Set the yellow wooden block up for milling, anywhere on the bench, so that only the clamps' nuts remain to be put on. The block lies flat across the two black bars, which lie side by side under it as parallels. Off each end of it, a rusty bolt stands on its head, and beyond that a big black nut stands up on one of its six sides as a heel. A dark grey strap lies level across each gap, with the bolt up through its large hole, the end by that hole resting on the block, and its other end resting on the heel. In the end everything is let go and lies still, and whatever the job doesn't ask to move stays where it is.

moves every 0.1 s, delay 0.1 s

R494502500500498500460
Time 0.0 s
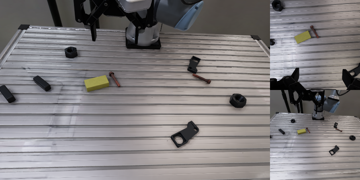C549 R494559336502600504600498496088

R488504501500497500460
R468510502500491500460
R449517503499486500490
R429525505499480500474
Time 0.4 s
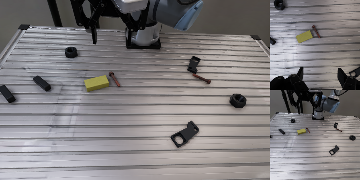C549 R491560336502600504600498499064

R414532506499476501490
R405538507499474501500
R399542507499472501500
R397547508498472500500
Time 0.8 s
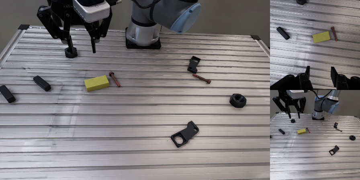C549 R469568337501600503598498520046

R396551508498471500500
R395555508498471500500
R395558508498471500500
R394561507498471500500
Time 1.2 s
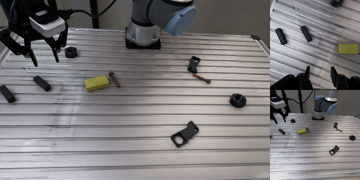C549 R447579339501600502591499540046

R394564508498471500500
R401567507499473500500
R408569507499475500500
R429557505499480500500
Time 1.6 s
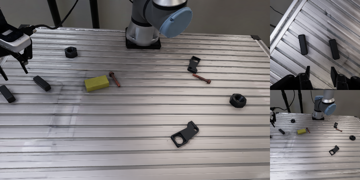C549 R423594341500600501579499561046

R449546504499486500500
R468530503499491500500
R482517502499495500500
R490509501
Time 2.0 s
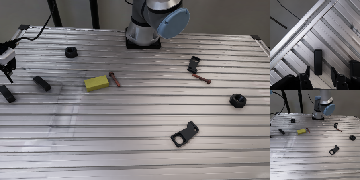C549 R408606342500600500570500572046

R494504500
R497502500
R498501500
hold
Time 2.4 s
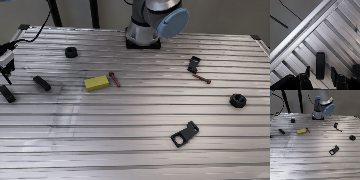C549 R407607342500600500569500572046

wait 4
R500504500
R501508500
R501514501
R502518501
R503521501
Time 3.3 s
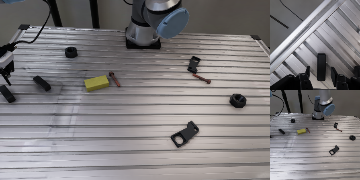C549 R407609342500600500569500573046

R503522502
R503519501
R503515501
R502511501
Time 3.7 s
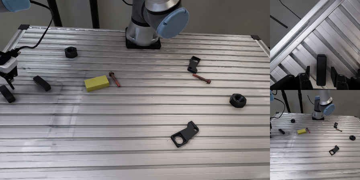C549 R407613342500600500569500573046

R502507501
R502504501501500500460
R502503501501500500460
R502502501501500500460
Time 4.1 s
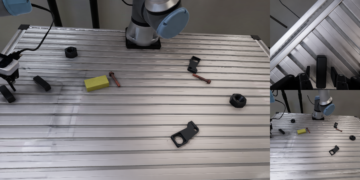C549 R407615342500600500569500572046

R502501500
R501501500500500500471
R501501500500500500479
R501501500500500500479
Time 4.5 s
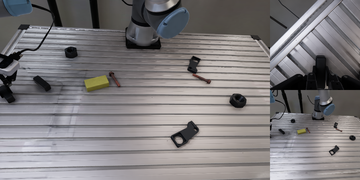C549 R407615343500600500569500572021

R501500500500500500479
R501493500
R502487500
R512473499500501499490
R520459498500503500490
R543459496500506500490
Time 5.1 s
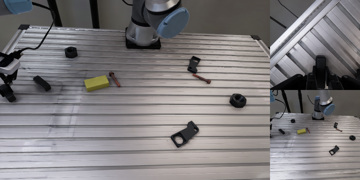C549 R408613343500600501569499572021

R564463495500510500490
R585472494500513500490
R599479493500515500490
R608485493500516501490
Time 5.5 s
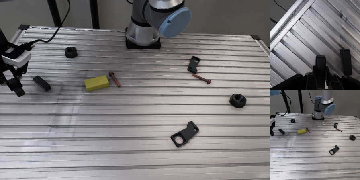C549 R422604341501600501574499567021

R612489493500517501490
R614493493499517501490
R615497493499517501490
R615501493499517500490
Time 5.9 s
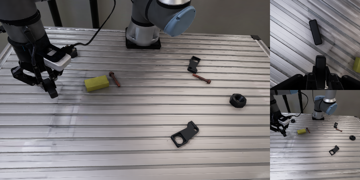C549 R449602339500600501583499556021

R615504493500517500490
R615507493500517500490
R615510493500517500490
R607516494500516501490
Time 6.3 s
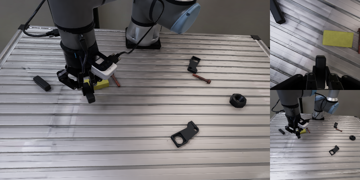C549 R477603337500600501590499544022

R599521494500515501490
R576520496500512501490
R555518497499509500490
R534513498500505500490
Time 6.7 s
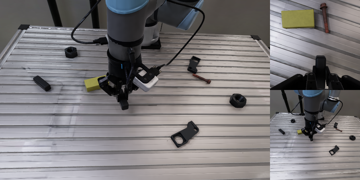C549 R501607335500600501595500532022

R519507499
R510504499
R504501499
hold
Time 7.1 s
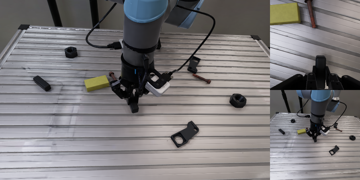C549 R507610335500600502596500529022

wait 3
R501504499
R501508500
R502513500
R503516501499500499490
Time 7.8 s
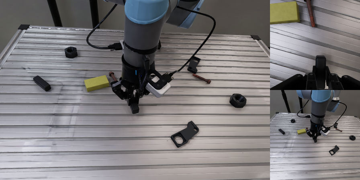C549 R507611335500600501596500529022

R502514502
R502511501
R501507501
R500505501
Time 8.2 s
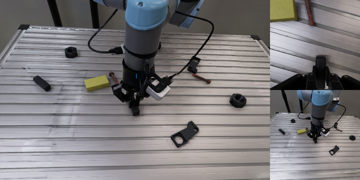C549 R508614335500600500596499529022

R500503501500500500514
R500502501500500500513
R500501501500500500513
R500501501500500500513
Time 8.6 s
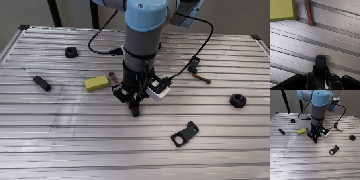C549 R508615335501600500596499529024

R500500501500500500507
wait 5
R499491500
R499484500
R486469503500497500500
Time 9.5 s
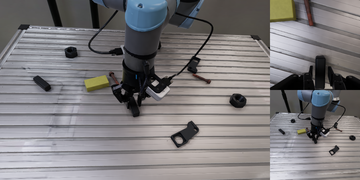C549 R508614335501600501596499529034

R474457505500495500500
R448458512500489500500
R426462517500484500500
R406471523500479500512
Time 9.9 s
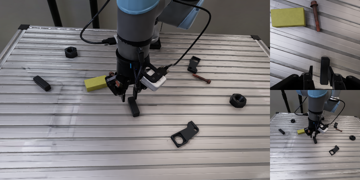C549 R502606337501600501594499533034

R393478526500476500512
R386486529499474500512
R382492530499473500512
R381499531499473500500
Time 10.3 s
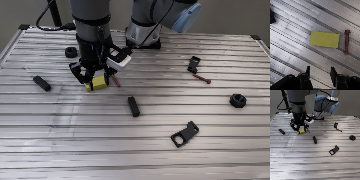C549 R478600343500600501586499550046

R380504532500473500500
R386513530500474500500
R391520528500476500500
R415521522500481500500
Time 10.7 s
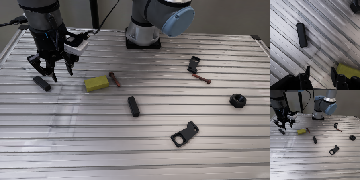C549 R450601350501600500573499568046

R437521516500486500500
R461515510500491500500
R478510506499495500500
R488505503
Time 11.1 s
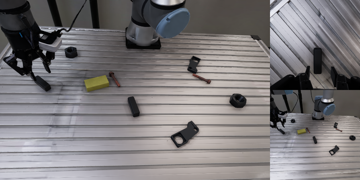C549 R433606355501600500563499578046

R494503501
R496501500
R498501499
hold
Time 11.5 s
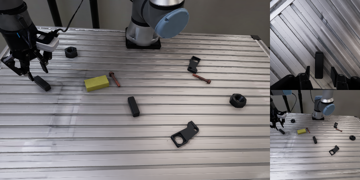C549 R431606355501600500562500579046

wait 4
R500504500
R500509500
R500515500
R501519501
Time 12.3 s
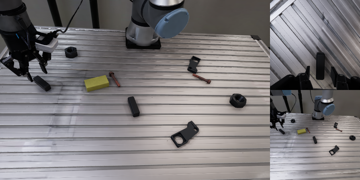C549 R430607355500600499562500579046

R502522501
R502523501
R502520501
R502516501
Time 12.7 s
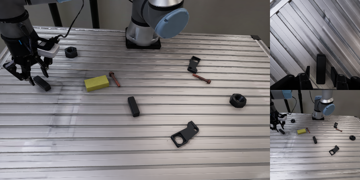C549 R430612355500600499562500579046

R502511501
R502507501
R502504501501500500460
R502502501501500500460
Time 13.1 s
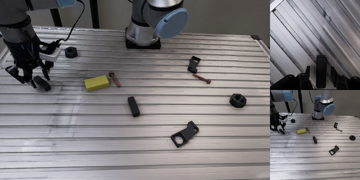C549 R430615355500600499562500578046

R501501501501500500460
hold
R501500500500500500471
R500500500500500500479
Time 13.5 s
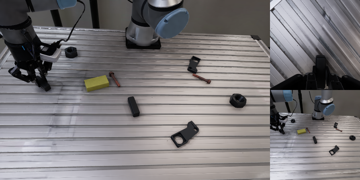C549 R430615355500600500562500578022

R500500500500500500479
R500492500500500500479
R500484500
R510465498500502500490
R517447496500504501490
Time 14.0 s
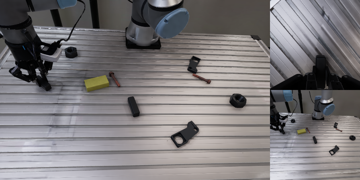C549 R431614356501600500562499578022

R542446491499508501490
R564450487499513501490
R586464483499517501490
R603477481500520500490
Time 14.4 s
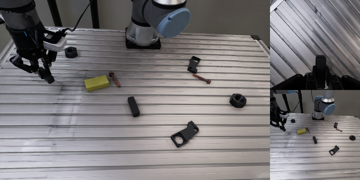C549 R439603353500600500567500575022

R612488480500522500490
R616495480500523500490
R619502480500523500490
R620506480500523500490
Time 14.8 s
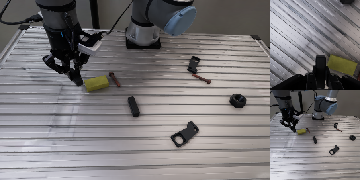C549 R465599348500600500579500562022

R620512480500523500490
R620516479499524501490
R613522480499522501490
R607528482499521501490
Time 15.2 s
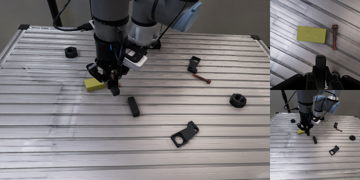C549 R494602343500600501589500545022

R583527486500516500490
R561524490500512500490
R538517494500508500490
R521510497500504500490
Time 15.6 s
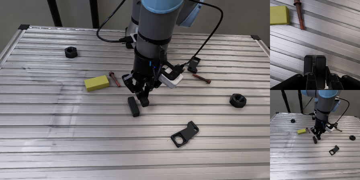C549 R516608339500600501595500532022

R511505498
R505502499
R502500499
hold
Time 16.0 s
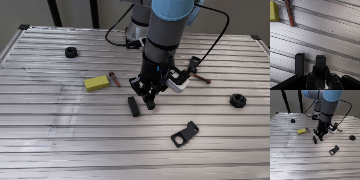C549 R520610338499600501596500529022

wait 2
R499504499
R499509499
R498513499
R498516500
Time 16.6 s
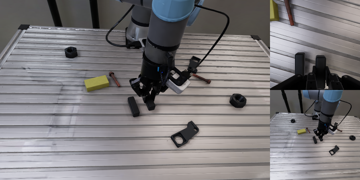C549 R520611338499600500596500529022

R498514500
R498511500500501499490
R498507501
R499505501
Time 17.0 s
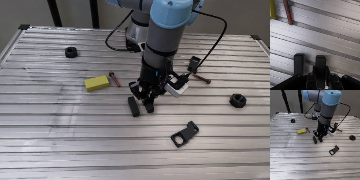C549 R519614338500600500596500529022

R499503501500500499514
R499502501500500500512
R499501500500500500512
R499500500500500500512
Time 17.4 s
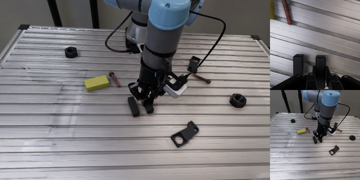C549 R519615338500600500596500529024

R499500500500500500507
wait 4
R501493500
R501487500
R495473503500505500500
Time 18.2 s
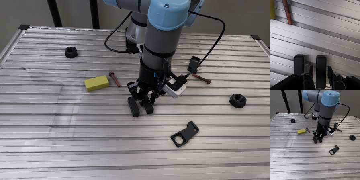C549 R519615338500600501596500529034

R489461504500511500500
R474462510500525500500
R462466516500537500500
R449474522499550500531
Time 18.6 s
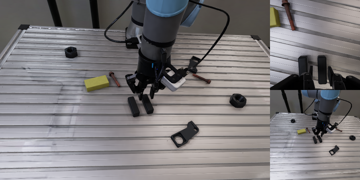C549 R516608339501600501598499520034

R440481527499559501531
R434488531499565501531
R431494533500568500530
R430499534500569500515
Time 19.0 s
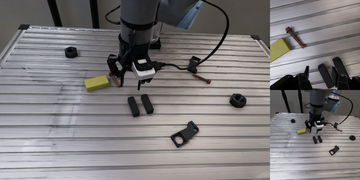C549 R503602345500600500597500474057

R429502534500569500500
R435509532500564500500
R440515529500559500500
R454516522500545500500
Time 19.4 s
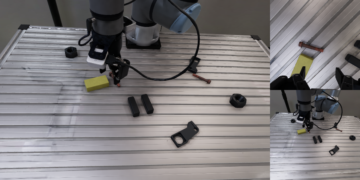C549 R486603353500600500567500426064

R467516516500532500500
R480511510500520500500
R489507505500511500500
R495504503500506500500
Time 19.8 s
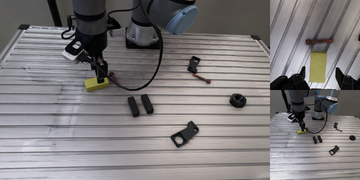C549 R477606358500600500542500409064

R498502501
hold
hold
hold
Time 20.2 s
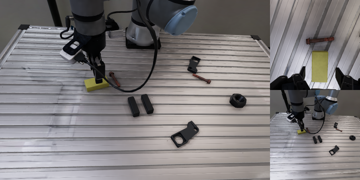C549 R476607358500600500538500408064

hold
R500505500
R500509500
R500515500
R500518500
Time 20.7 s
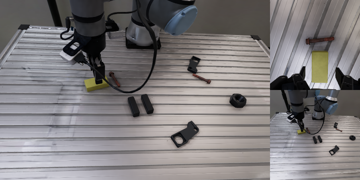C549 R476608358500600500538500407064

R500521500
R500522500
R500519500
R500515500
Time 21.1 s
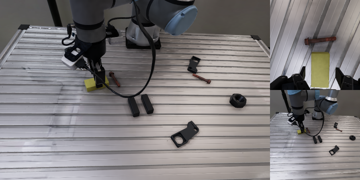C549 R476613358500600500538500407064

R500510500
R500506500
R500503500500499500460
R500501500500499500460
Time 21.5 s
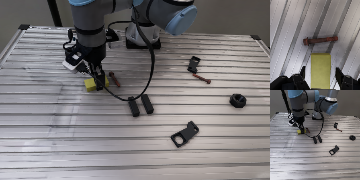C549 R476616358500600500538500407064

R500500500500499500460
hold
R500499500500500500460
R500497501500500500460
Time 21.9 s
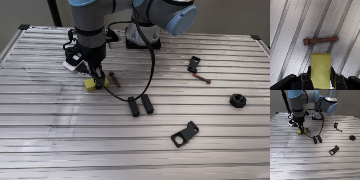C549 R476616358500600500539500408040

R501494501500500500461
R500495501500500500461
R500495501
R500496500
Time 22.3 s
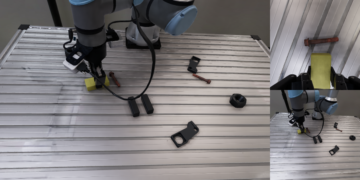C549 R476615359501600500539500408040

R500497500
R499497499
R499498499
R499498499
hold
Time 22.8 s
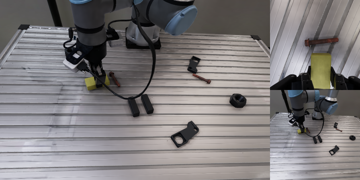C549 R476615359501600500539500408040

hold
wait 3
R501493500
R501486500
R510471495500501500490
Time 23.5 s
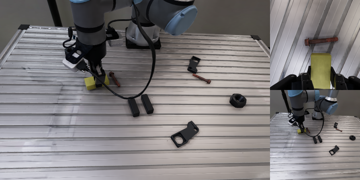C549 R476614359500600500539500408040

R519458490
R540457478500503500490
R558460467500504500490
R575469458500505500490
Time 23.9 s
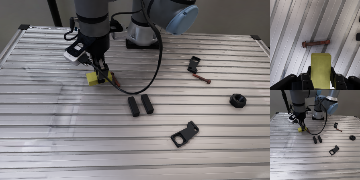C549 R480606356500600500537500407040

R587477452500506500490
R588490452500506500490
R586501453500506500490
R568508464500505500490
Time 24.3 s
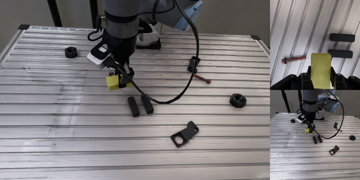C549 R499600345500600500533500406040

R550511473500504500490
R531509484
R518507491
R509504495
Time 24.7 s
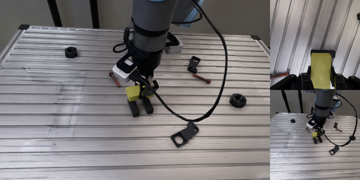C549 R513602338500600500529500404040

R505503498
R502502499
hold
hold
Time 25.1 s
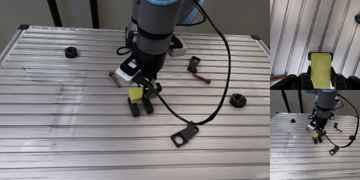C549 R514602337500600500529500404040

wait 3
R500504500
R500508500
R500513500
R500518500
R499519500
R499518500
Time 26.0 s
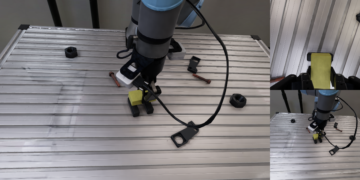C549 R514606336500600500529500404040

R499514500
R500510501
R500506501
R500504501
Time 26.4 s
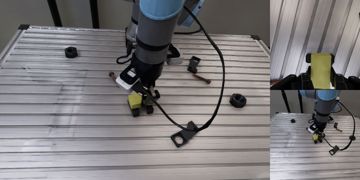C549 R514609336500600500529500404040

R500502501500499500517
R500501501500499500517
R500500501500499500517
R500500500500500500517
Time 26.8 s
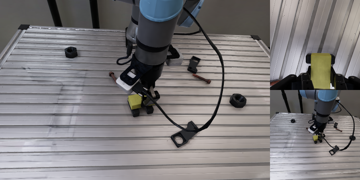C549 R514609336500600500530500404044

R499500500500500500513
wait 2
R500493500
R500486500
R509472505500504500500
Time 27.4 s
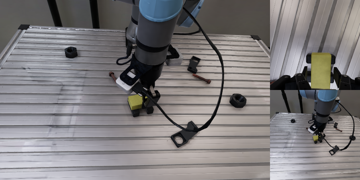C549 R514609337500600500530500405057

R516461509500508500500
R537463521500518500500
R555469531500526500500
R572479542500534500477
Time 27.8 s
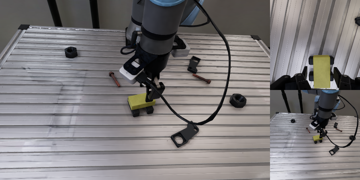C549 R518602339500600500523500403057

R584489550500539500477
R591497555500542500477
R595504558500544500490
R597510559500545500493
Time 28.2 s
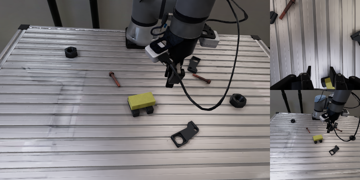C549 R537598349500600500492500400037

R597515560500546500500
R591523556500543500500
R584529552500540500500
R564528540500530500500
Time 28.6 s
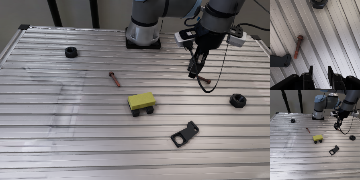C549 R560602363500600500456500410034

R546524530500522500500
R528516519500513500500
R516510511500508500500
R508505506501504500500
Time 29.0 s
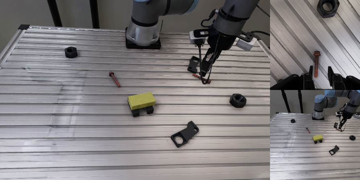C549 R573607370500600500438500421034

R504503503
R502502502
hold
hold
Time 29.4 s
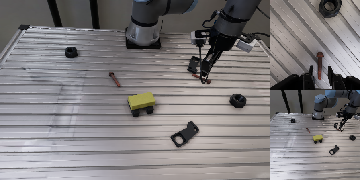C549 R574609371500600500436500423034

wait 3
R500504499
R500508499
R500514499
R499518500
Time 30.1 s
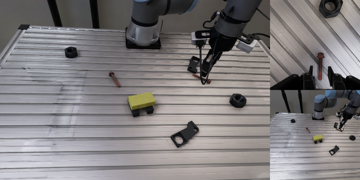C549 R575609371500600501436500423034

R499521500
R499522500
R499519500
R499516501
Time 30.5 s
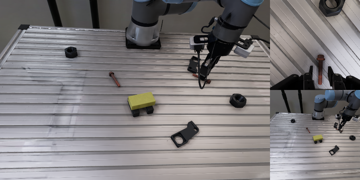C549 R575614371500600501436500423034

R499511501
R499507501
R499504501500499500467
R499502501500499500467
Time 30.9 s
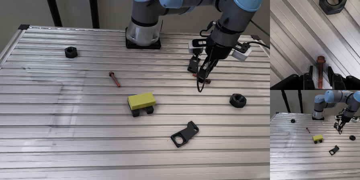C549 R575617371500600501436500423034

R499501500500499500467
hold
R499500500500500500483
R499500500500500500491
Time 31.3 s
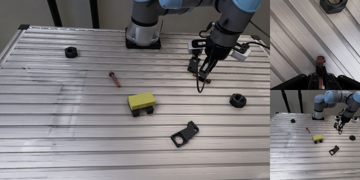C549 R574617371500600500437500422010

R499500500500501500491
R499491500500500500491
R500483500
R499471491500492500491
R499460481499484500491
R498467463499467500491
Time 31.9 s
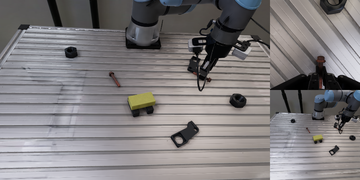C549 R574614371500600501438501421010

R497476448499453500491
R496492440499446500491
R496507437500443500491
R496513449500454500491
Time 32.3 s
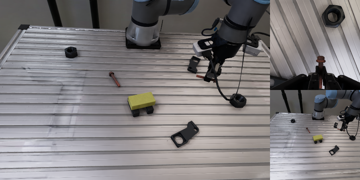C549 R573608361500600500468500405010

R497515461500466500491
R498511475500479500491
R499507485500489500491
R500503492500494500491
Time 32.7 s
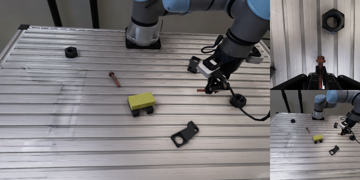C549 R572612351500600501500501400010

R500501495
R500499497
R500499498
R500498498
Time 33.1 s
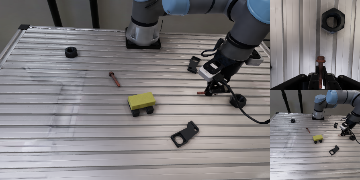C549 R572613349500600501504501400010

hold
hold
hold
hold
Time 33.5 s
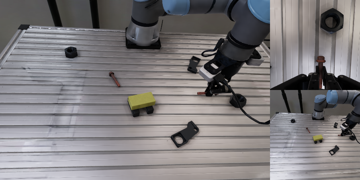C549 R572612349500600501504501400010

hold
R500504501
R500509500
R500513500
R500517501
R500515502
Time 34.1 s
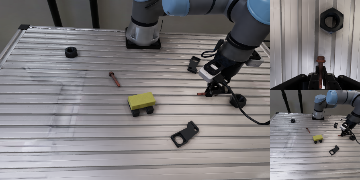C549 R572613349500600500504500400010

R500512502
R500508502
R500506501
R500504501500500500524
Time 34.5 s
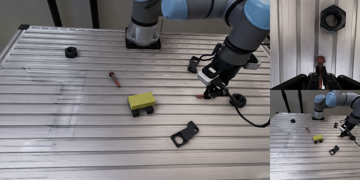C549 R572616349500600500503500400010

R500503501500500500524
R500502501500500500524
R500501501500500500524
R500501501500500500513
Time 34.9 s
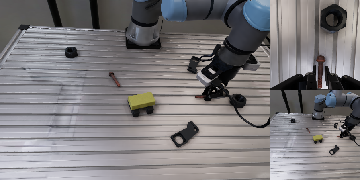C549 R572617349500600500503500400027

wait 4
R500498500500500497500
R500498500500500494500
R500496499500500484500
R499494499501500474500
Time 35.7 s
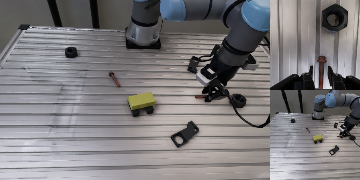C549 R572617349503600501503500400033

R498494498501500463500
R498493498501500454500
R498494497501501451500
R497494497501501450500
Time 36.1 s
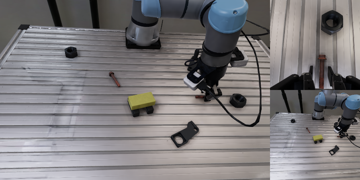C549 R572617349529596503504502400033

R498495496500501457500
R497497496500502464500
R498497496499502474500
R498498497499501483500
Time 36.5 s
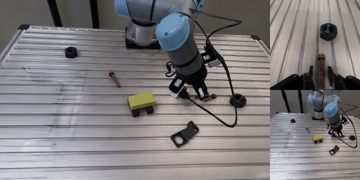C549 R571616349564577503504501400033

R499499498499501490500
R499499499500501494500
R500500499500500497467
R500500500500500498467
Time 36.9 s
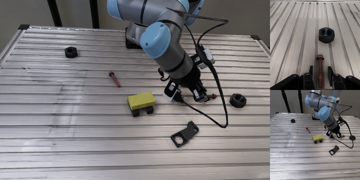C549 R571615349570571502503500400033

R500500500500500499467
hold
R499500499500500501483
R500500499500500501491
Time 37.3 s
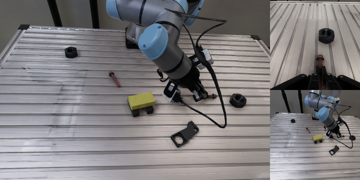C549 R571615349571570502503500400009

R500500500500500501491
R500492499500500501491
R500484500
R494471499500499508491
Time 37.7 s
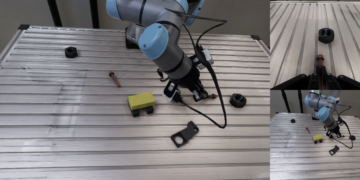C549 R571615349571571502503500400009

R488460498499498515491
R474463496499495531491
R463468494498492544491
R452475492496490557491
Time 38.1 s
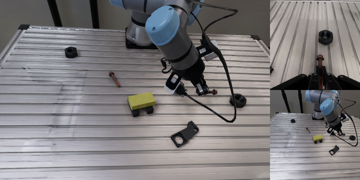C549 R568608348561579504505501400009

R444480490494489565491
R439483488491488570491
R437484485488488572491
R437485484485487573491
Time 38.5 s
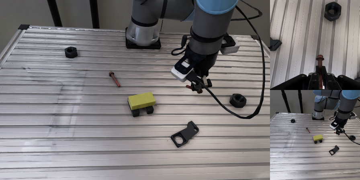C549 R555604347514599506514504401009

R437487483484486573491
R440493483483486569491
R443499484483487564491
R455503488487489550491
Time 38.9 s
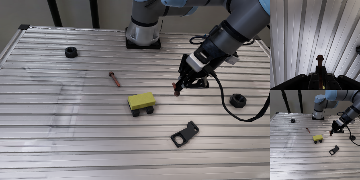C549 R539602344455589493523504403009

R467506492490492536492
R479505495494495522491
R488504498497497513491
R494502500499499506491
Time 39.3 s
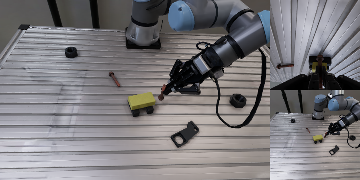C549 R530603341428567481529504404009

R497502501500499503492
R499501501
hold
hold
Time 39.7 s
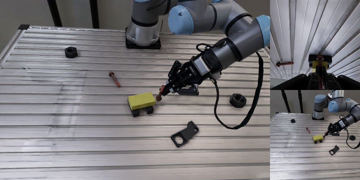C549 R529604341426564480529504405009

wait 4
R497504499
R495508498
R492511497
R490514497500500499492
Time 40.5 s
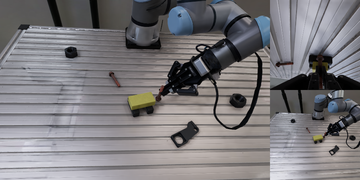C549 R529605341426564480530505405009

R491512497
R493509498
R495506499
R497503499
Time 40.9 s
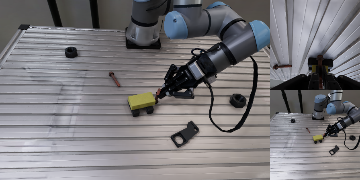C549 R527607340426564480530505405009

R498502500500501500523
R499501500500501500523
R499500500500501500523
R500500500499501500523
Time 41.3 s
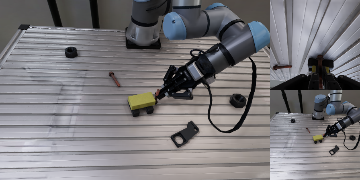C549 R526608341426565480530505405015

R500500499499500500511
hold
hold
hold
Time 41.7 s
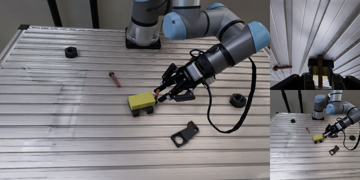C549 R526608340426564480530504405032

hold
hold
hold
hold
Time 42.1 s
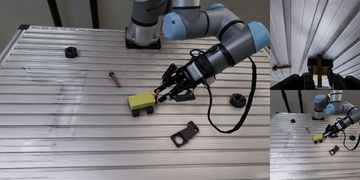C549 R526608340426564480530504405032

R503493501
R507486502
R512469505501496496500
R517454506502493493500
R509455509507481484500
R500460511511470476500
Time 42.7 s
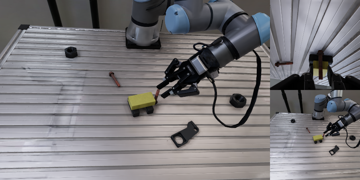C549 R529600341430567478534505406032

R486474513518460470500
R476486513522452465500
R469495513527446465500
R464500513532442465500
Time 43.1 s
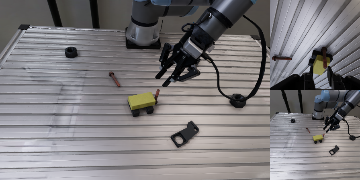C549 R526595345452584473557507418032

R460504514538439467500
R456506516543436469500
R452507517549433473500
R449507519553431476500
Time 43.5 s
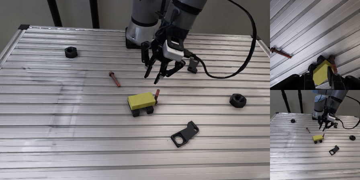C549 R519597347480597484585509449032

R447509520557431483500
R445510521560431489500
R446515522556436496500
R450518522550443503500
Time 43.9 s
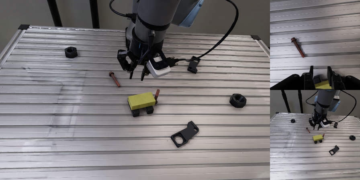C549 R506600353491596527599506511032

R461518517537457505500
R471516513526469505500
R482511508516481504500
R489506504509489502500
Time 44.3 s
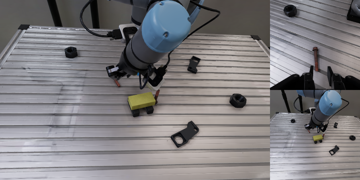C549 R497604357476585547590501544032

R494503502504495501500
R497501500
hold
hold
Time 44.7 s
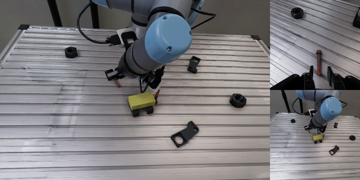C549 R496605358472582550587500550032

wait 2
R498503502
R497508504
R495513508
R494518512
R493520514
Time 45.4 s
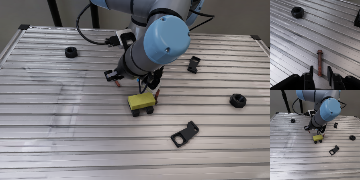C549 R495607359472582549587500550032

R493522515
R493522515
R493522515
R494518512
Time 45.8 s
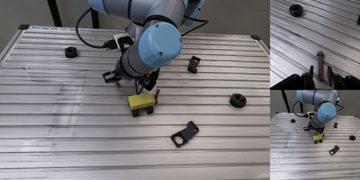C549 R493612362472582549587500550032

R496514510
R497509507
R499506505
R499503503501500500469
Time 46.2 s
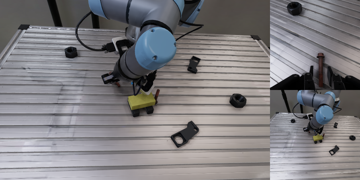C549 R492615363472582549587500550032

R500502502501500500469
R500501502500500500469
hold
R500500501500500500485
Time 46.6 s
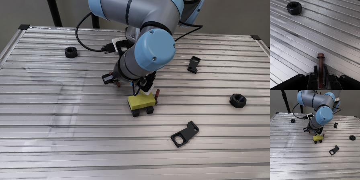C549 R492616364472582550587500550012

R500500501500500500491
R501500501500500500492
R501500501500500500491
R501494501
R501487501
R501474497496496498491
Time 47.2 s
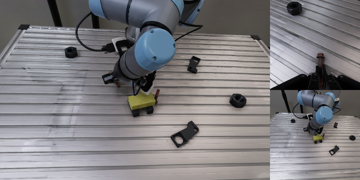C549 R492615364471582550587500550009

R501462492492493495491
R501464483483483488492
R502469476475475482491
R504477469469467474491
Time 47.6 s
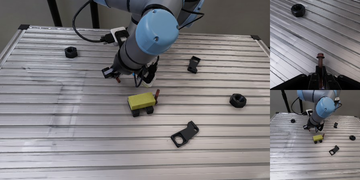C549 R492608362473586542583499555009

R505482464465462468492
R506486460464458463492
R506487458465456459492
R506488458468455455492
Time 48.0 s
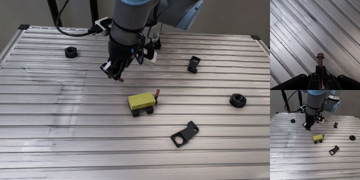C549 R494604354494599508560497580009

R506488458471455452492
R506489458476455449492
R505489459481456447492
R505491460487457445492
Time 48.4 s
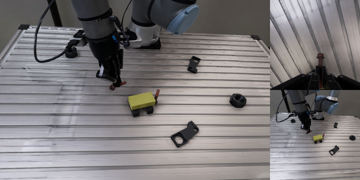C549 R495603345530595493528498596009

R505492461492457444492
R507498466497460448492
R508503470501463452492
R509506477502471463492
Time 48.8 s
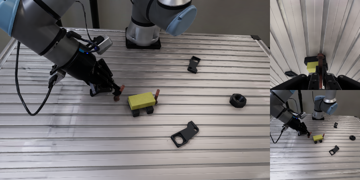C549 R497601336569572505492501600009

R508508484503479473492
R506506490502487484492
R504504494501493491492
R503502497501496496492
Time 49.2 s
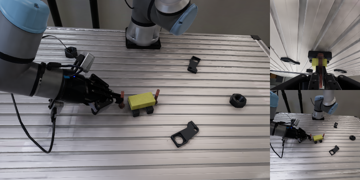C549 R498603332583552521473504596009

R502501498
hold
hold
hold
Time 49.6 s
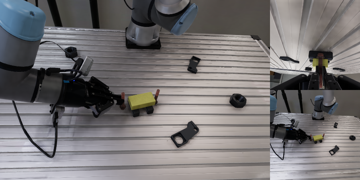C549 R499603332583550523470504595009

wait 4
R502504501
R504508502499500499492
R507511503
R509514504
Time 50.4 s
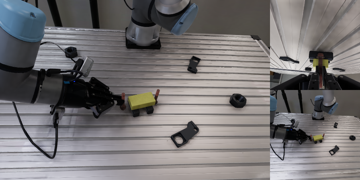C549 R499604331583550524470505595009

R509512503
R507510502
R505507502
R503504501
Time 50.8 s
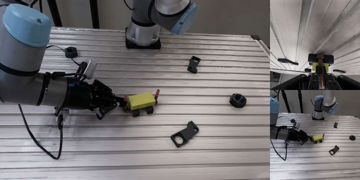C549 R501607332584550524470505595009

R502502501499500500523
R501501501499500500523
R501501500500500500523
R501500500500500500523
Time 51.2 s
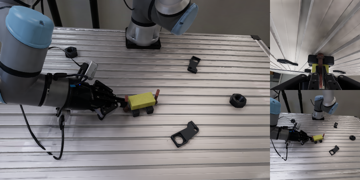C549 R502607332584550523470506595015

R500500500500500500511
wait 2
R496493499
R493486498
R491469497499500503500
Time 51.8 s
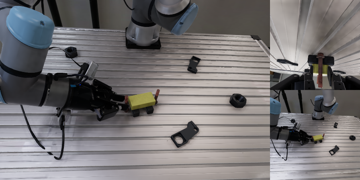C549 R502607332584549523470506595032

R490454495498500507500
R512452500494499518500
R535455504492498527500
R565469511488497536500
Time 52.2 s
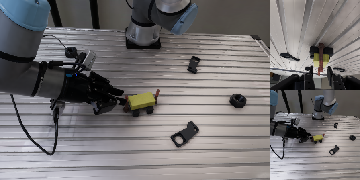C549 R501598332580555523469506595032

R587481516486497543500
R601492519483496547540
R609498521482496549540
R613503522480496549540
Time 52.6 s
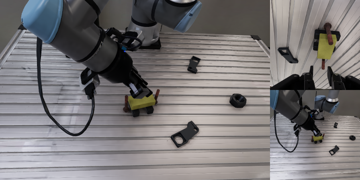C549 R520593334556581518464503593032

R614505522479496549540
R615507522477496549529
R615508522476495548514
R616510521475495548505
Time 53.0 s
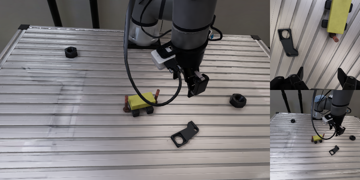C549 R551595340511599505458500591072

R617511521474495548505
R618514521474494547500
R619515520473493547500
R610521517473493544500
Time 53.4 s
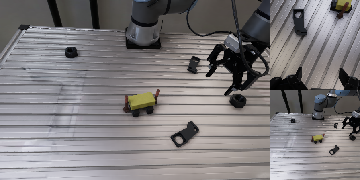C549 R578599345471595486454499589078

R601526514475493541500
R576524510480494532500
R554522506485495523500
R533515503490497514500
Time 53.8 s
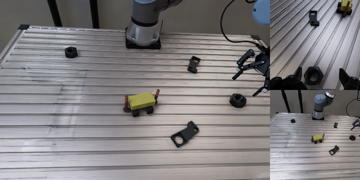C549 R598604347446578470451499587078

R519509501494498508500
R510505500497499504500
R505502499
R502501499
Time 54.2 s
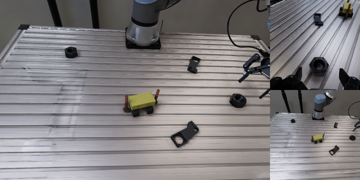C549 R604606348440571464449500586078

hold
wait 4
R497504498
R494507497
R490512494
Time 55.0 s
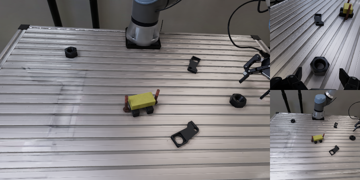C549 R605607348439571464449500586078

R486516493
R484518491
R483519491
R483519491
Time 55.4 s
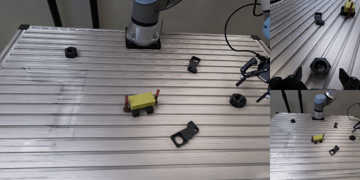C549 R602610346439571464449500586078

R483519491
R486516493
R488512494
R492508496
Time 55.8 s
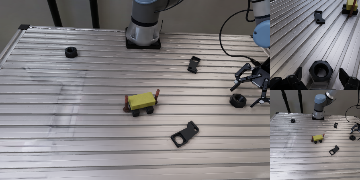C549 R599614344439571464449500586078

R495505498
R497503499500500500460
R498502500500500500460
R498501500500500500460
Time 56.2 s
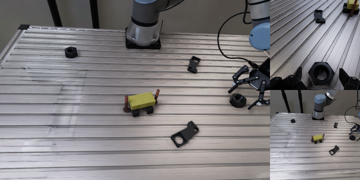C549 R597616343439571464449500586077

hold
R499500500500500500460
R499500500500500500460
R500500501500500500460
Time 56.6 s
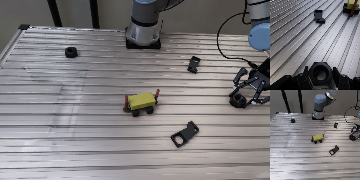C549 R597616343439571463448500586053

R500500501500500500460
R500492501
R499484501
R487469499503501496490
R476455496505501492490
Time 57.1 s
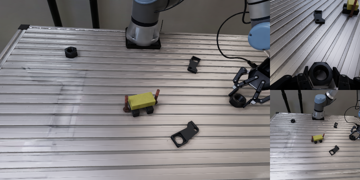C549 R597615343439571464448500586053

R451453492510503483490
R430455488514504475490
R411459485517505468490
R399463483519506463490
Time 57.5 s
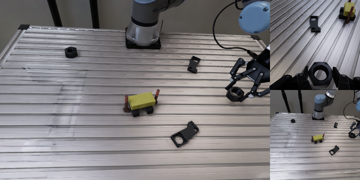C549 R586605342447580471451499587053

R392467482519506460490
R389469482519506459490
R388472482518506458490
R387474482518507458490
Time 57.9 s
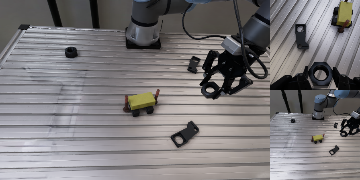C549 R560597337475596490456498590053

R386476482517507457490
R386477481516508456490
R385478480515508456490
R384480480515508456490
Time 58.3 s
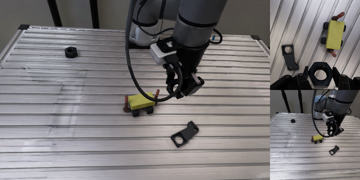C549 R532592334509599507460498592053

R384484480515508456490
R384487480515508456490
R398501483513507461490
R412514486511506465490
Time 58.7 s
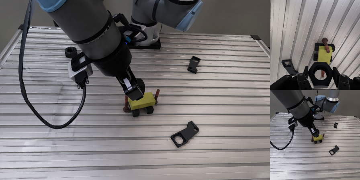C549 R505589329545588518465499594053

R442535491507505475490
R467551496504503483490
R487557499502502491490
R499558501501501495490
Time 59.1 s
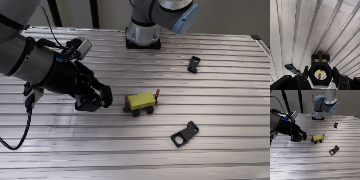C549 R489596327565573521469500595053

R503546501
R504533501
R503520501
R502511500
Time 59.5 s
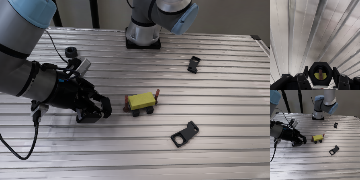C549 R489607327567571521470500595053

R501505500
R501502499
hold
hold
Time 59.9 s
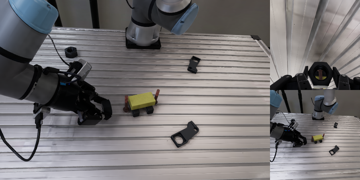C549 R489609327567571521470500595053

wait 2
R501504500
R501508500
R501512500500501501490
R501515501
R501514501
R501511501
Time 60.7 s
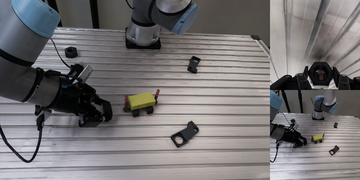C549 R489612327567571521470500596053

R500507501
R500504500
R500502500500500500516
R500501500500500500516
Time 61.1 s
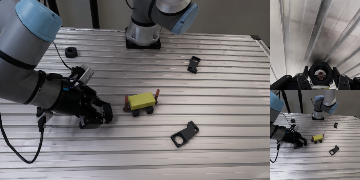C549 R489614327567571520471500596053

R500501500500500500516
R500500501500500500516
R500500501500500500513
hold
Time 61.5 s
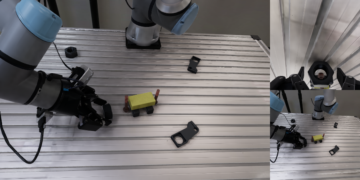C549 R489614327567571520471500596069

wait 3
R495494499
R491488497
R480474500499505504500
R470462502498510508500
R463462515497523518500
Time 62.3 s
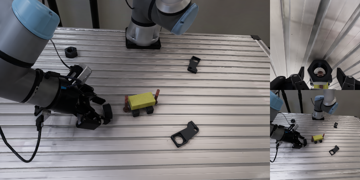C549 R487612327567572520472500596069

R459465527496534526500
R458474541498545534500
R457481550501552539500
R457486557506556542509
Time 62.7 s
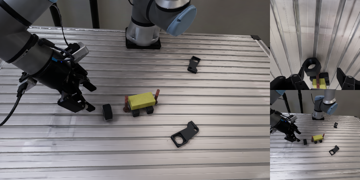C549 R478603333554584503496499600069

R457489560510559543509
R457492563516560542509
R457494564520560541508
R457496566525560538500
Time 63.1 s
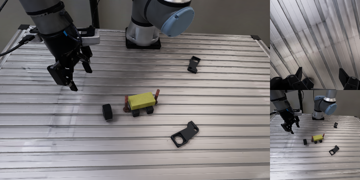C549 R468601347520598494543497590077

R457497566529560535500
R459499566534560530500
R459500566537560527500
R460503566541560521500
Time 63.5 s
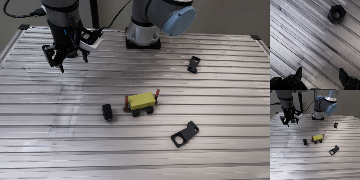C549 R458601363493598516582497557077

R460504566543559516500
R464510565542555510500
R468515565540551505500
R476516553531539502500
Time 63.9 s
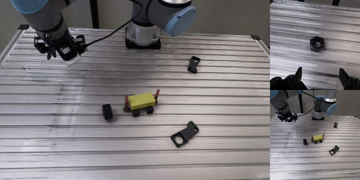C549 R448603382500583555600498503077

R484515542523529501500
R490510527514517500500
R495506515508510500500
R497503508504505500500
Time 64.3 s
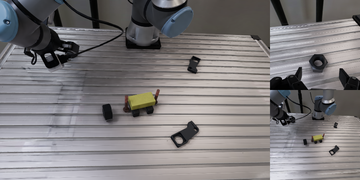C549 R444606391514573567598499481077

R498502503502502500500
R499501501
hold
hold
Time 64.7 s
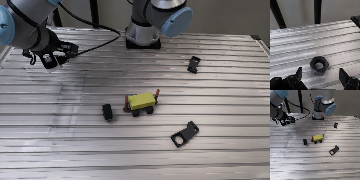C549 R444606392516571569598500478077

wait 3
R501503503
R501507507
R502512511
R504516516
R504518518
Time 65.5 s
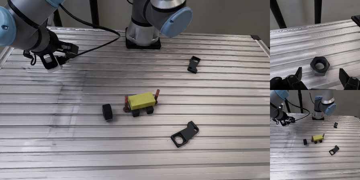C549 R444608393515571569598500478077

R505519519
R505519519
R505519519
R504515515
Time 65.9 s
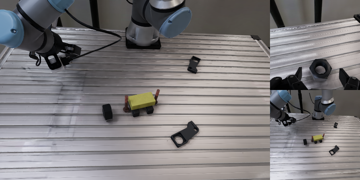C549 R445613398515571569598500478077

R503512512
R503508508
R502505505
R502503503500501500460
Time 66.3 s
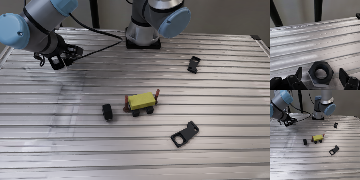C549 R445615400515571569598500478077

R501502502500501500460
R501501501500500500460
hold
R501500500500500500460
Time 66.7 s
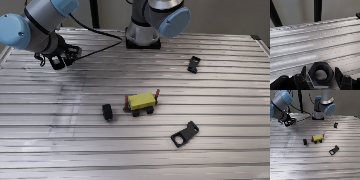C549 R446616401516571569597500478057

R501500500500500500460
R501500500500500500460
R501493500500500500460
R501485499
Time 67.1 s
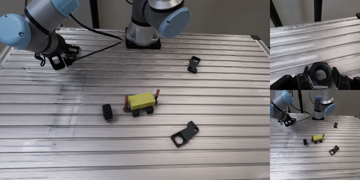C549 R446616401515571569597500478053

R509470488495503501490
R516456475491506502490
R534453451481513506490
R550454431473519509490
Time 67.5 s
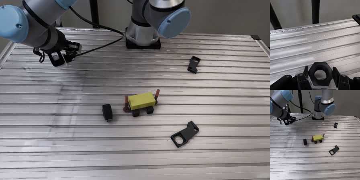C549 R448610399517573566597500475053

R567458417466524513490
R578462409461527516490
R588466411459529520490
R593469414459530523490
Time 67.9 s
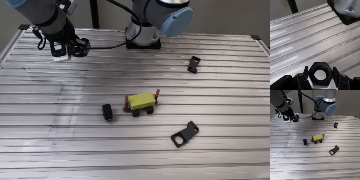C549 R462600381518589542591501458053

R597472422460530526490
R600474429461530528490
R604477440462530530490
R607479448464530532490
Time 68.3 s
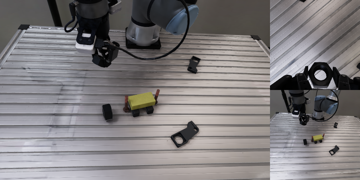C549 R484594361503600508576503435053

R611481459466530534490
R613483468468530536490
R615486478471530538490
R593489486476524531490
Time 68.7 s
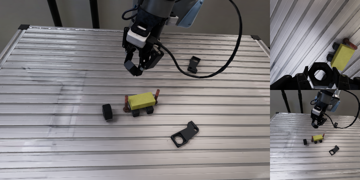C549 R508590350475596487558504419053

R598491490477524534490
R579491492481518528490
R571503495483516526490
R564516497486514524490
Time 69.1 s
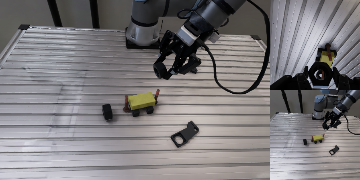C549 R530589347446582480538503408053

R543536497490511518490
R526551497493507512490
R510556496496504507490
R501556496497502504490
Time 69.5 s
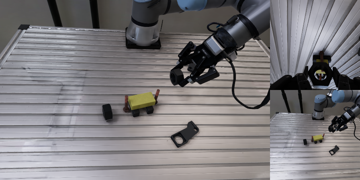C549 R540598346433572480530500404053

R497544498
R497532499
R498519499
R498510499
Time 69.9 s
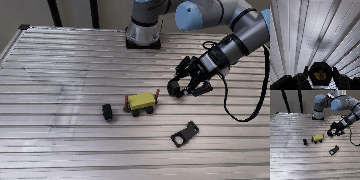C549 R539607346432570479529500404053

R499505499
hold
hold
hold
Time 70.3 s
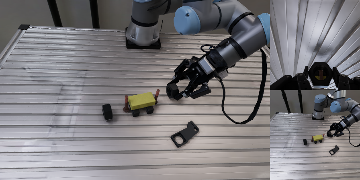C549 R539609346432570479529500404053

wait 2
R500503500
R501508500500499500490
R501512500500498501490
R501515501
R501513501
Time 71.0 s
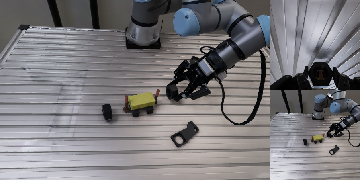C549 R539611346432570479529500404053

R501510501
R501506501
R501504500
R501502500500500500516
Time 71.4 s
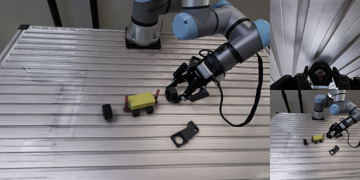C549 R539613346431569478530500405053

R501501500500500500516
R501500500500500500516
R500500500500500500516
R500500500500500500513
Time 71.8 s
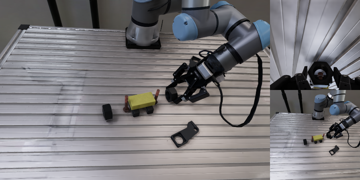C549 R539614346431569478530500405063

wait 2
R504494501
R508489503
R522475510501497497500
R534463517502494493500
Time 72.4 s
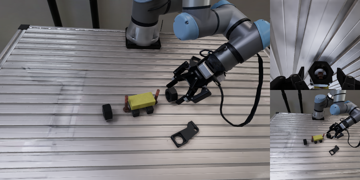C549 R540613346431569478530501405069

R547461533506486485500
R556464546510479477500
R560473564516472470493
R561483578520467465493
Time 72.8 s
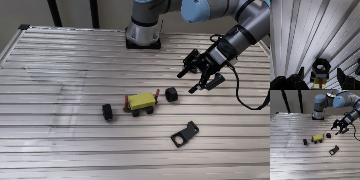C549 R550604352442577475539501408069

R559493592525464464493
R556501602528462464490
R548512603528463467500
R540520602528466471500
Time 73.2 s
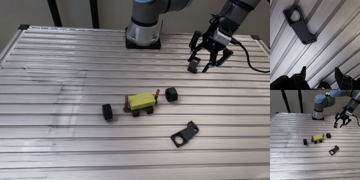C549 R564602373474594481564502423062

R529521581522474478500
R520519560517481485500
R511513538510489491500
R506509521506494495500
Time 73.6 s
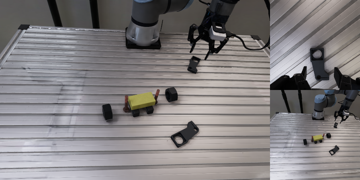C549 R573607395497600497582501442059

R503505511503497497500
R501503506
R500501503
hold
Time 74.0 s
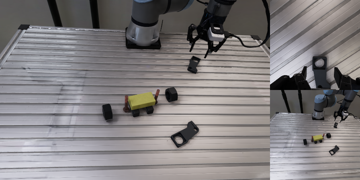C549 R574608397500600500583500444059

hold
hold
hold
hold
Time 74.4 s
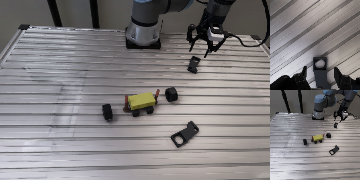C549 R574608398500600500583500445059

hold
R500505499
R500509499
R500515499
R500519499
R500521499
R500522499
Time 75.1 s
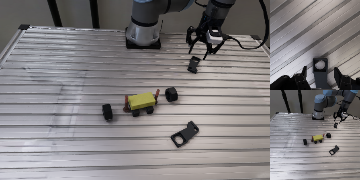C549 R574611397500600500583500444059

R500519500
R500515500
R500510500
R500506500
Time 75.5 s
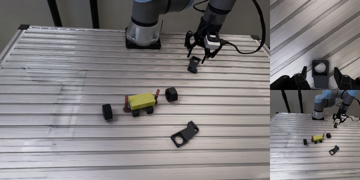C549 R574616397500600500583500444059

R500503500500500500460
R500502500500500500460
R500501500500500500460
hold
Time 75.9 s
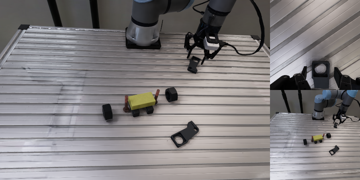C549 R574617397500600500583500444051

R500500500500500500460
R500500500500500500463
R500500500500500500463
R500493500500500500463
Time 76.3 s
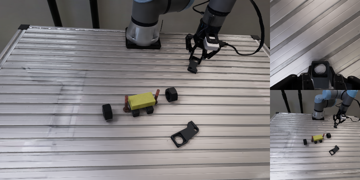C549 R574617397500600500583500444038

R500486500
R495467493500501500490
R492449483500503500490
R477443461500507500490
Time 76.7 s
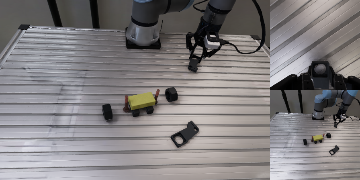C549 R573614397500600500583500444038

R464441442499511500490
R449449424499516500490
R437458412499519500490
R428466408499521500490
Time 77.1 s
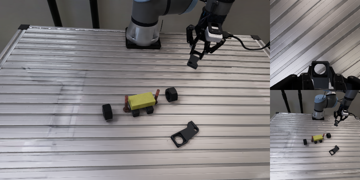C549 R564600382500600500577500436038

R422473407500522500490
R417479412500523500490
R415483416500523501490
R412488423500523501490
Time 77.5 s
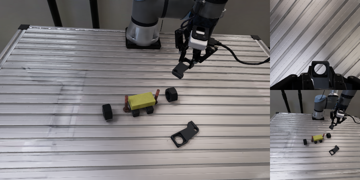C549 R548594363500600500565500424038

R410491427499523501490
R408495435499523500490
R406498440499523500490
R410505450499522500490
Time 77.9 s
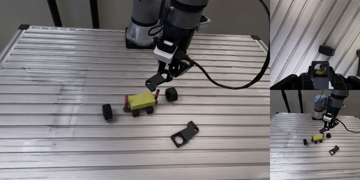C549 R524592343499600500547500412038

R416511458499520500490
R435512470500515500490
R452512479500511500490
R470508487500507500490
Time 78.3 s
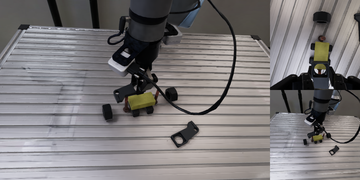C549 R507594335499600500535500406038

R483505493500504500490
R491502496
R495500498
R497499498
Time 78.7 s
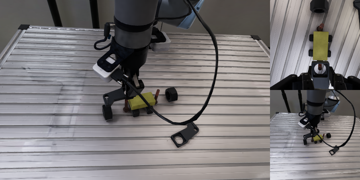C549 R502596333499600500530500405038

R498498499
R499498499
hold
hold
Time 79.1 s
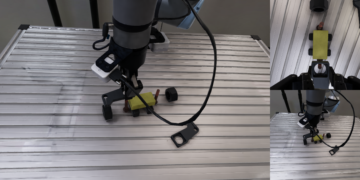C549 R501596332499600500530500405038

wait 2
R500505500
R500510500
R501519500
R501527501500501501490
R501528501
R501527501
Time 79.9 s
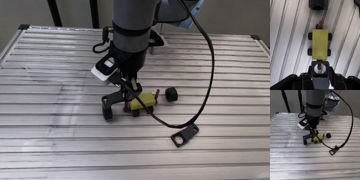C549 R501599332499600499530500405038

R502521501
R502515501
R502510501
R501506501
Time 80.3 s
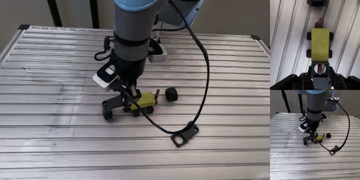C549 R501604332498600499529500404038

R501504501500500500516
R501503501500500500516
R501502501500500500516
R500501501500500500516
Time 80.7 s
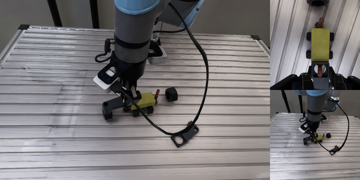C549 R501605332498600499529500404039

R500500501500500500513
hold
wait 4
R500491499
R500484499
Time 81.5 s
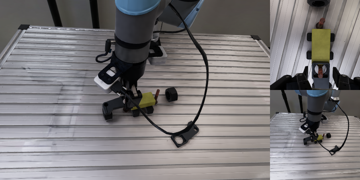C549 R502606333498600499529500404054

R511472493500498500500
R521463487500497500500
R543471474500494499500
R562482463500491499500
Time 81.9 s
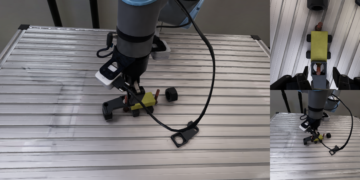C549 R504600331498600499530500405054

R579498454500489499508
R591511447501488499508
R593525447501488499508
R591535448501488499508
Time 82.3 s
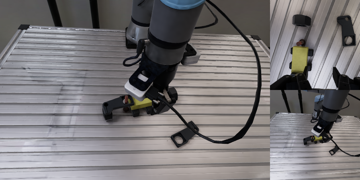C549 R523598319499600500539500408061

R572535459500491499500
R554531470500493499500
R534522481500496500500
R520514489
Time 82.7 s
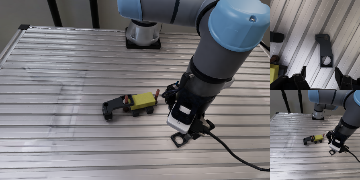C549 R538605311500600500546500411062

R511508494
R506505497
R503503498
R502501499
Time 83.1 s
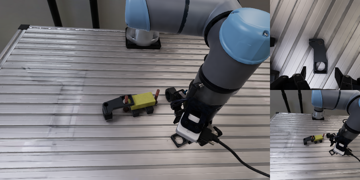C549 R542608309500600500547500412062

hold
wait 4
R499504500
R499509500
R499515500
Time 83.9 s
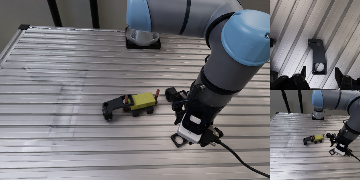C549 R542608308499600500547500412062

R499520501
R499523501
R499524501
R499520501
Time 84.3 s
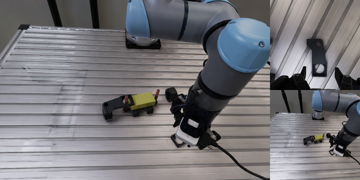C549 R542612308499600500547500412062

R499516501
R499511501
R500508501
R500505502500500500460
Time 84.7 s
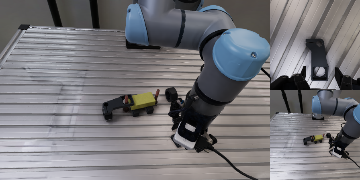C549 R542616308499600500547500412062

R500503502500500500460
R500502502500500500460
R500502501
R500501501500500500460
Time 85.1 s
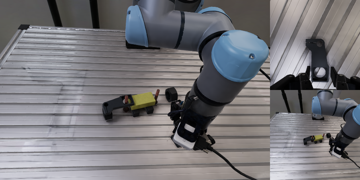C549 R542617308499600500547500412042

R500501501500500500463
R500501501500500500463
R500495501500500500463
R500488501
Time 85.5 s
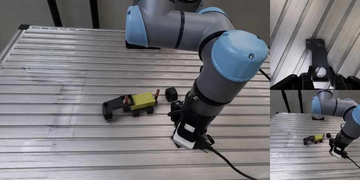C549 R542617308499600499547500412038

R496472507501501499490
R493456513500502499490
R484447529500505499490
R477444544499507499490
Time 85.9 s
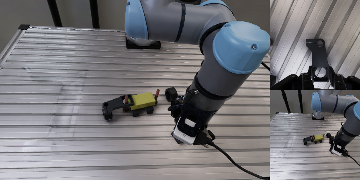C549 R541612310500600500546500411038

R469449562499510499490
R463454574499512499490
R463468575499512499490
R465480572500512499490
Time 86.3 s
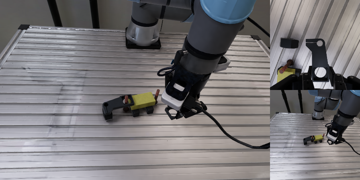C549 R534599323501600499539499408038

R474491556500509499490
R481498540500506499490
R489500524500504500490
R494501514
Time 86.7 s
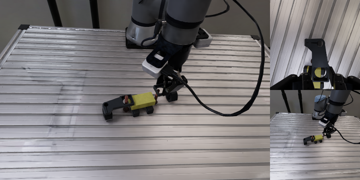C549 R527596338501600499532499405038

R497500507
R498500503
R499499501
hold
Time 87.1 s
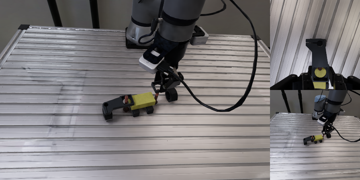C549 R526596340501600499531499405038

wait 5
R500505500
R500510500
R500518500
R500526500
R500527500
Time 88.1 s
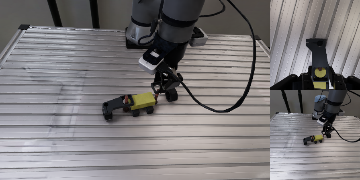C549 R526598340501600499530499405038

R499526500
R500520501
R500514501
R500509501
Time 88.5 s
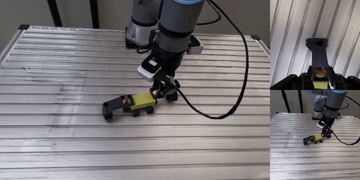C549 R526603340501600499530499405038

R500506501
R500503500500501500516
R500502500500501500516
R500501500500501500516
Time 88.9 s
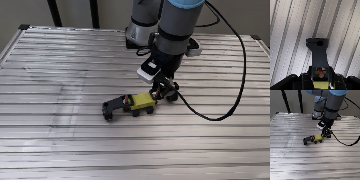C549 R526605340501600499530499405038

R500501500500500500516
R500500500500500500513
hold
hold
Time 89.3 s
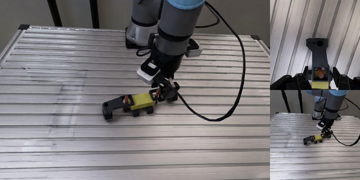C549 R526605340501600499529499404054

hold
R500493500
R500486500
R500464500500500500534
R500443499500500500534
R500428499500500500534
R500418499500500500534
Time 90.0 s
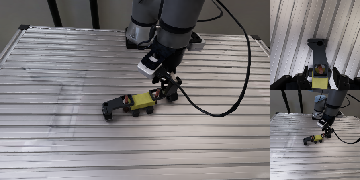C549 R526598340501600499530499404062

R500430500499500500519
R500445500
R500464501
R500479500
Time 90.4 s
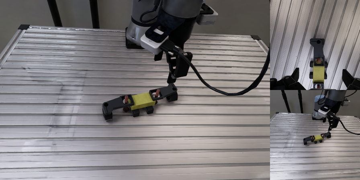C549 R526581340501600499530499404088

R500488500
R500493499
R500496499
R500497499
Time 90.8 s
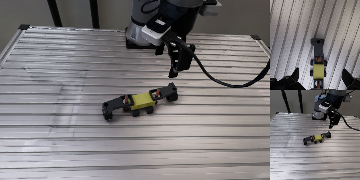C549 R526578340501600499530499404088

R500498499
hold
hold
hold
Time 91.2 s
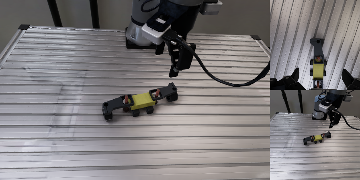C549 R526578340501600499530498404088

hold
hold
hold
hold
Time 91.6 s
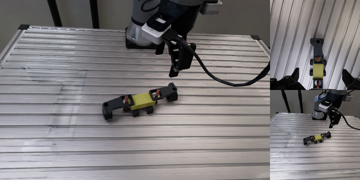C549 R526577340501600499530498404088

hold
hold
hold
hold
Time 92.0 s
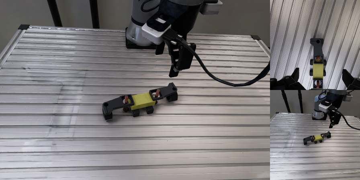C549 R526577340501600499530498404088

hold
hold
hold
hold
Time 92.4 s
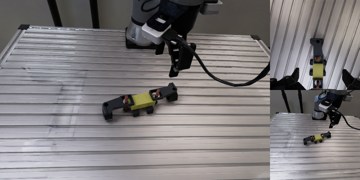C549 R526577340501600498530498404088

done
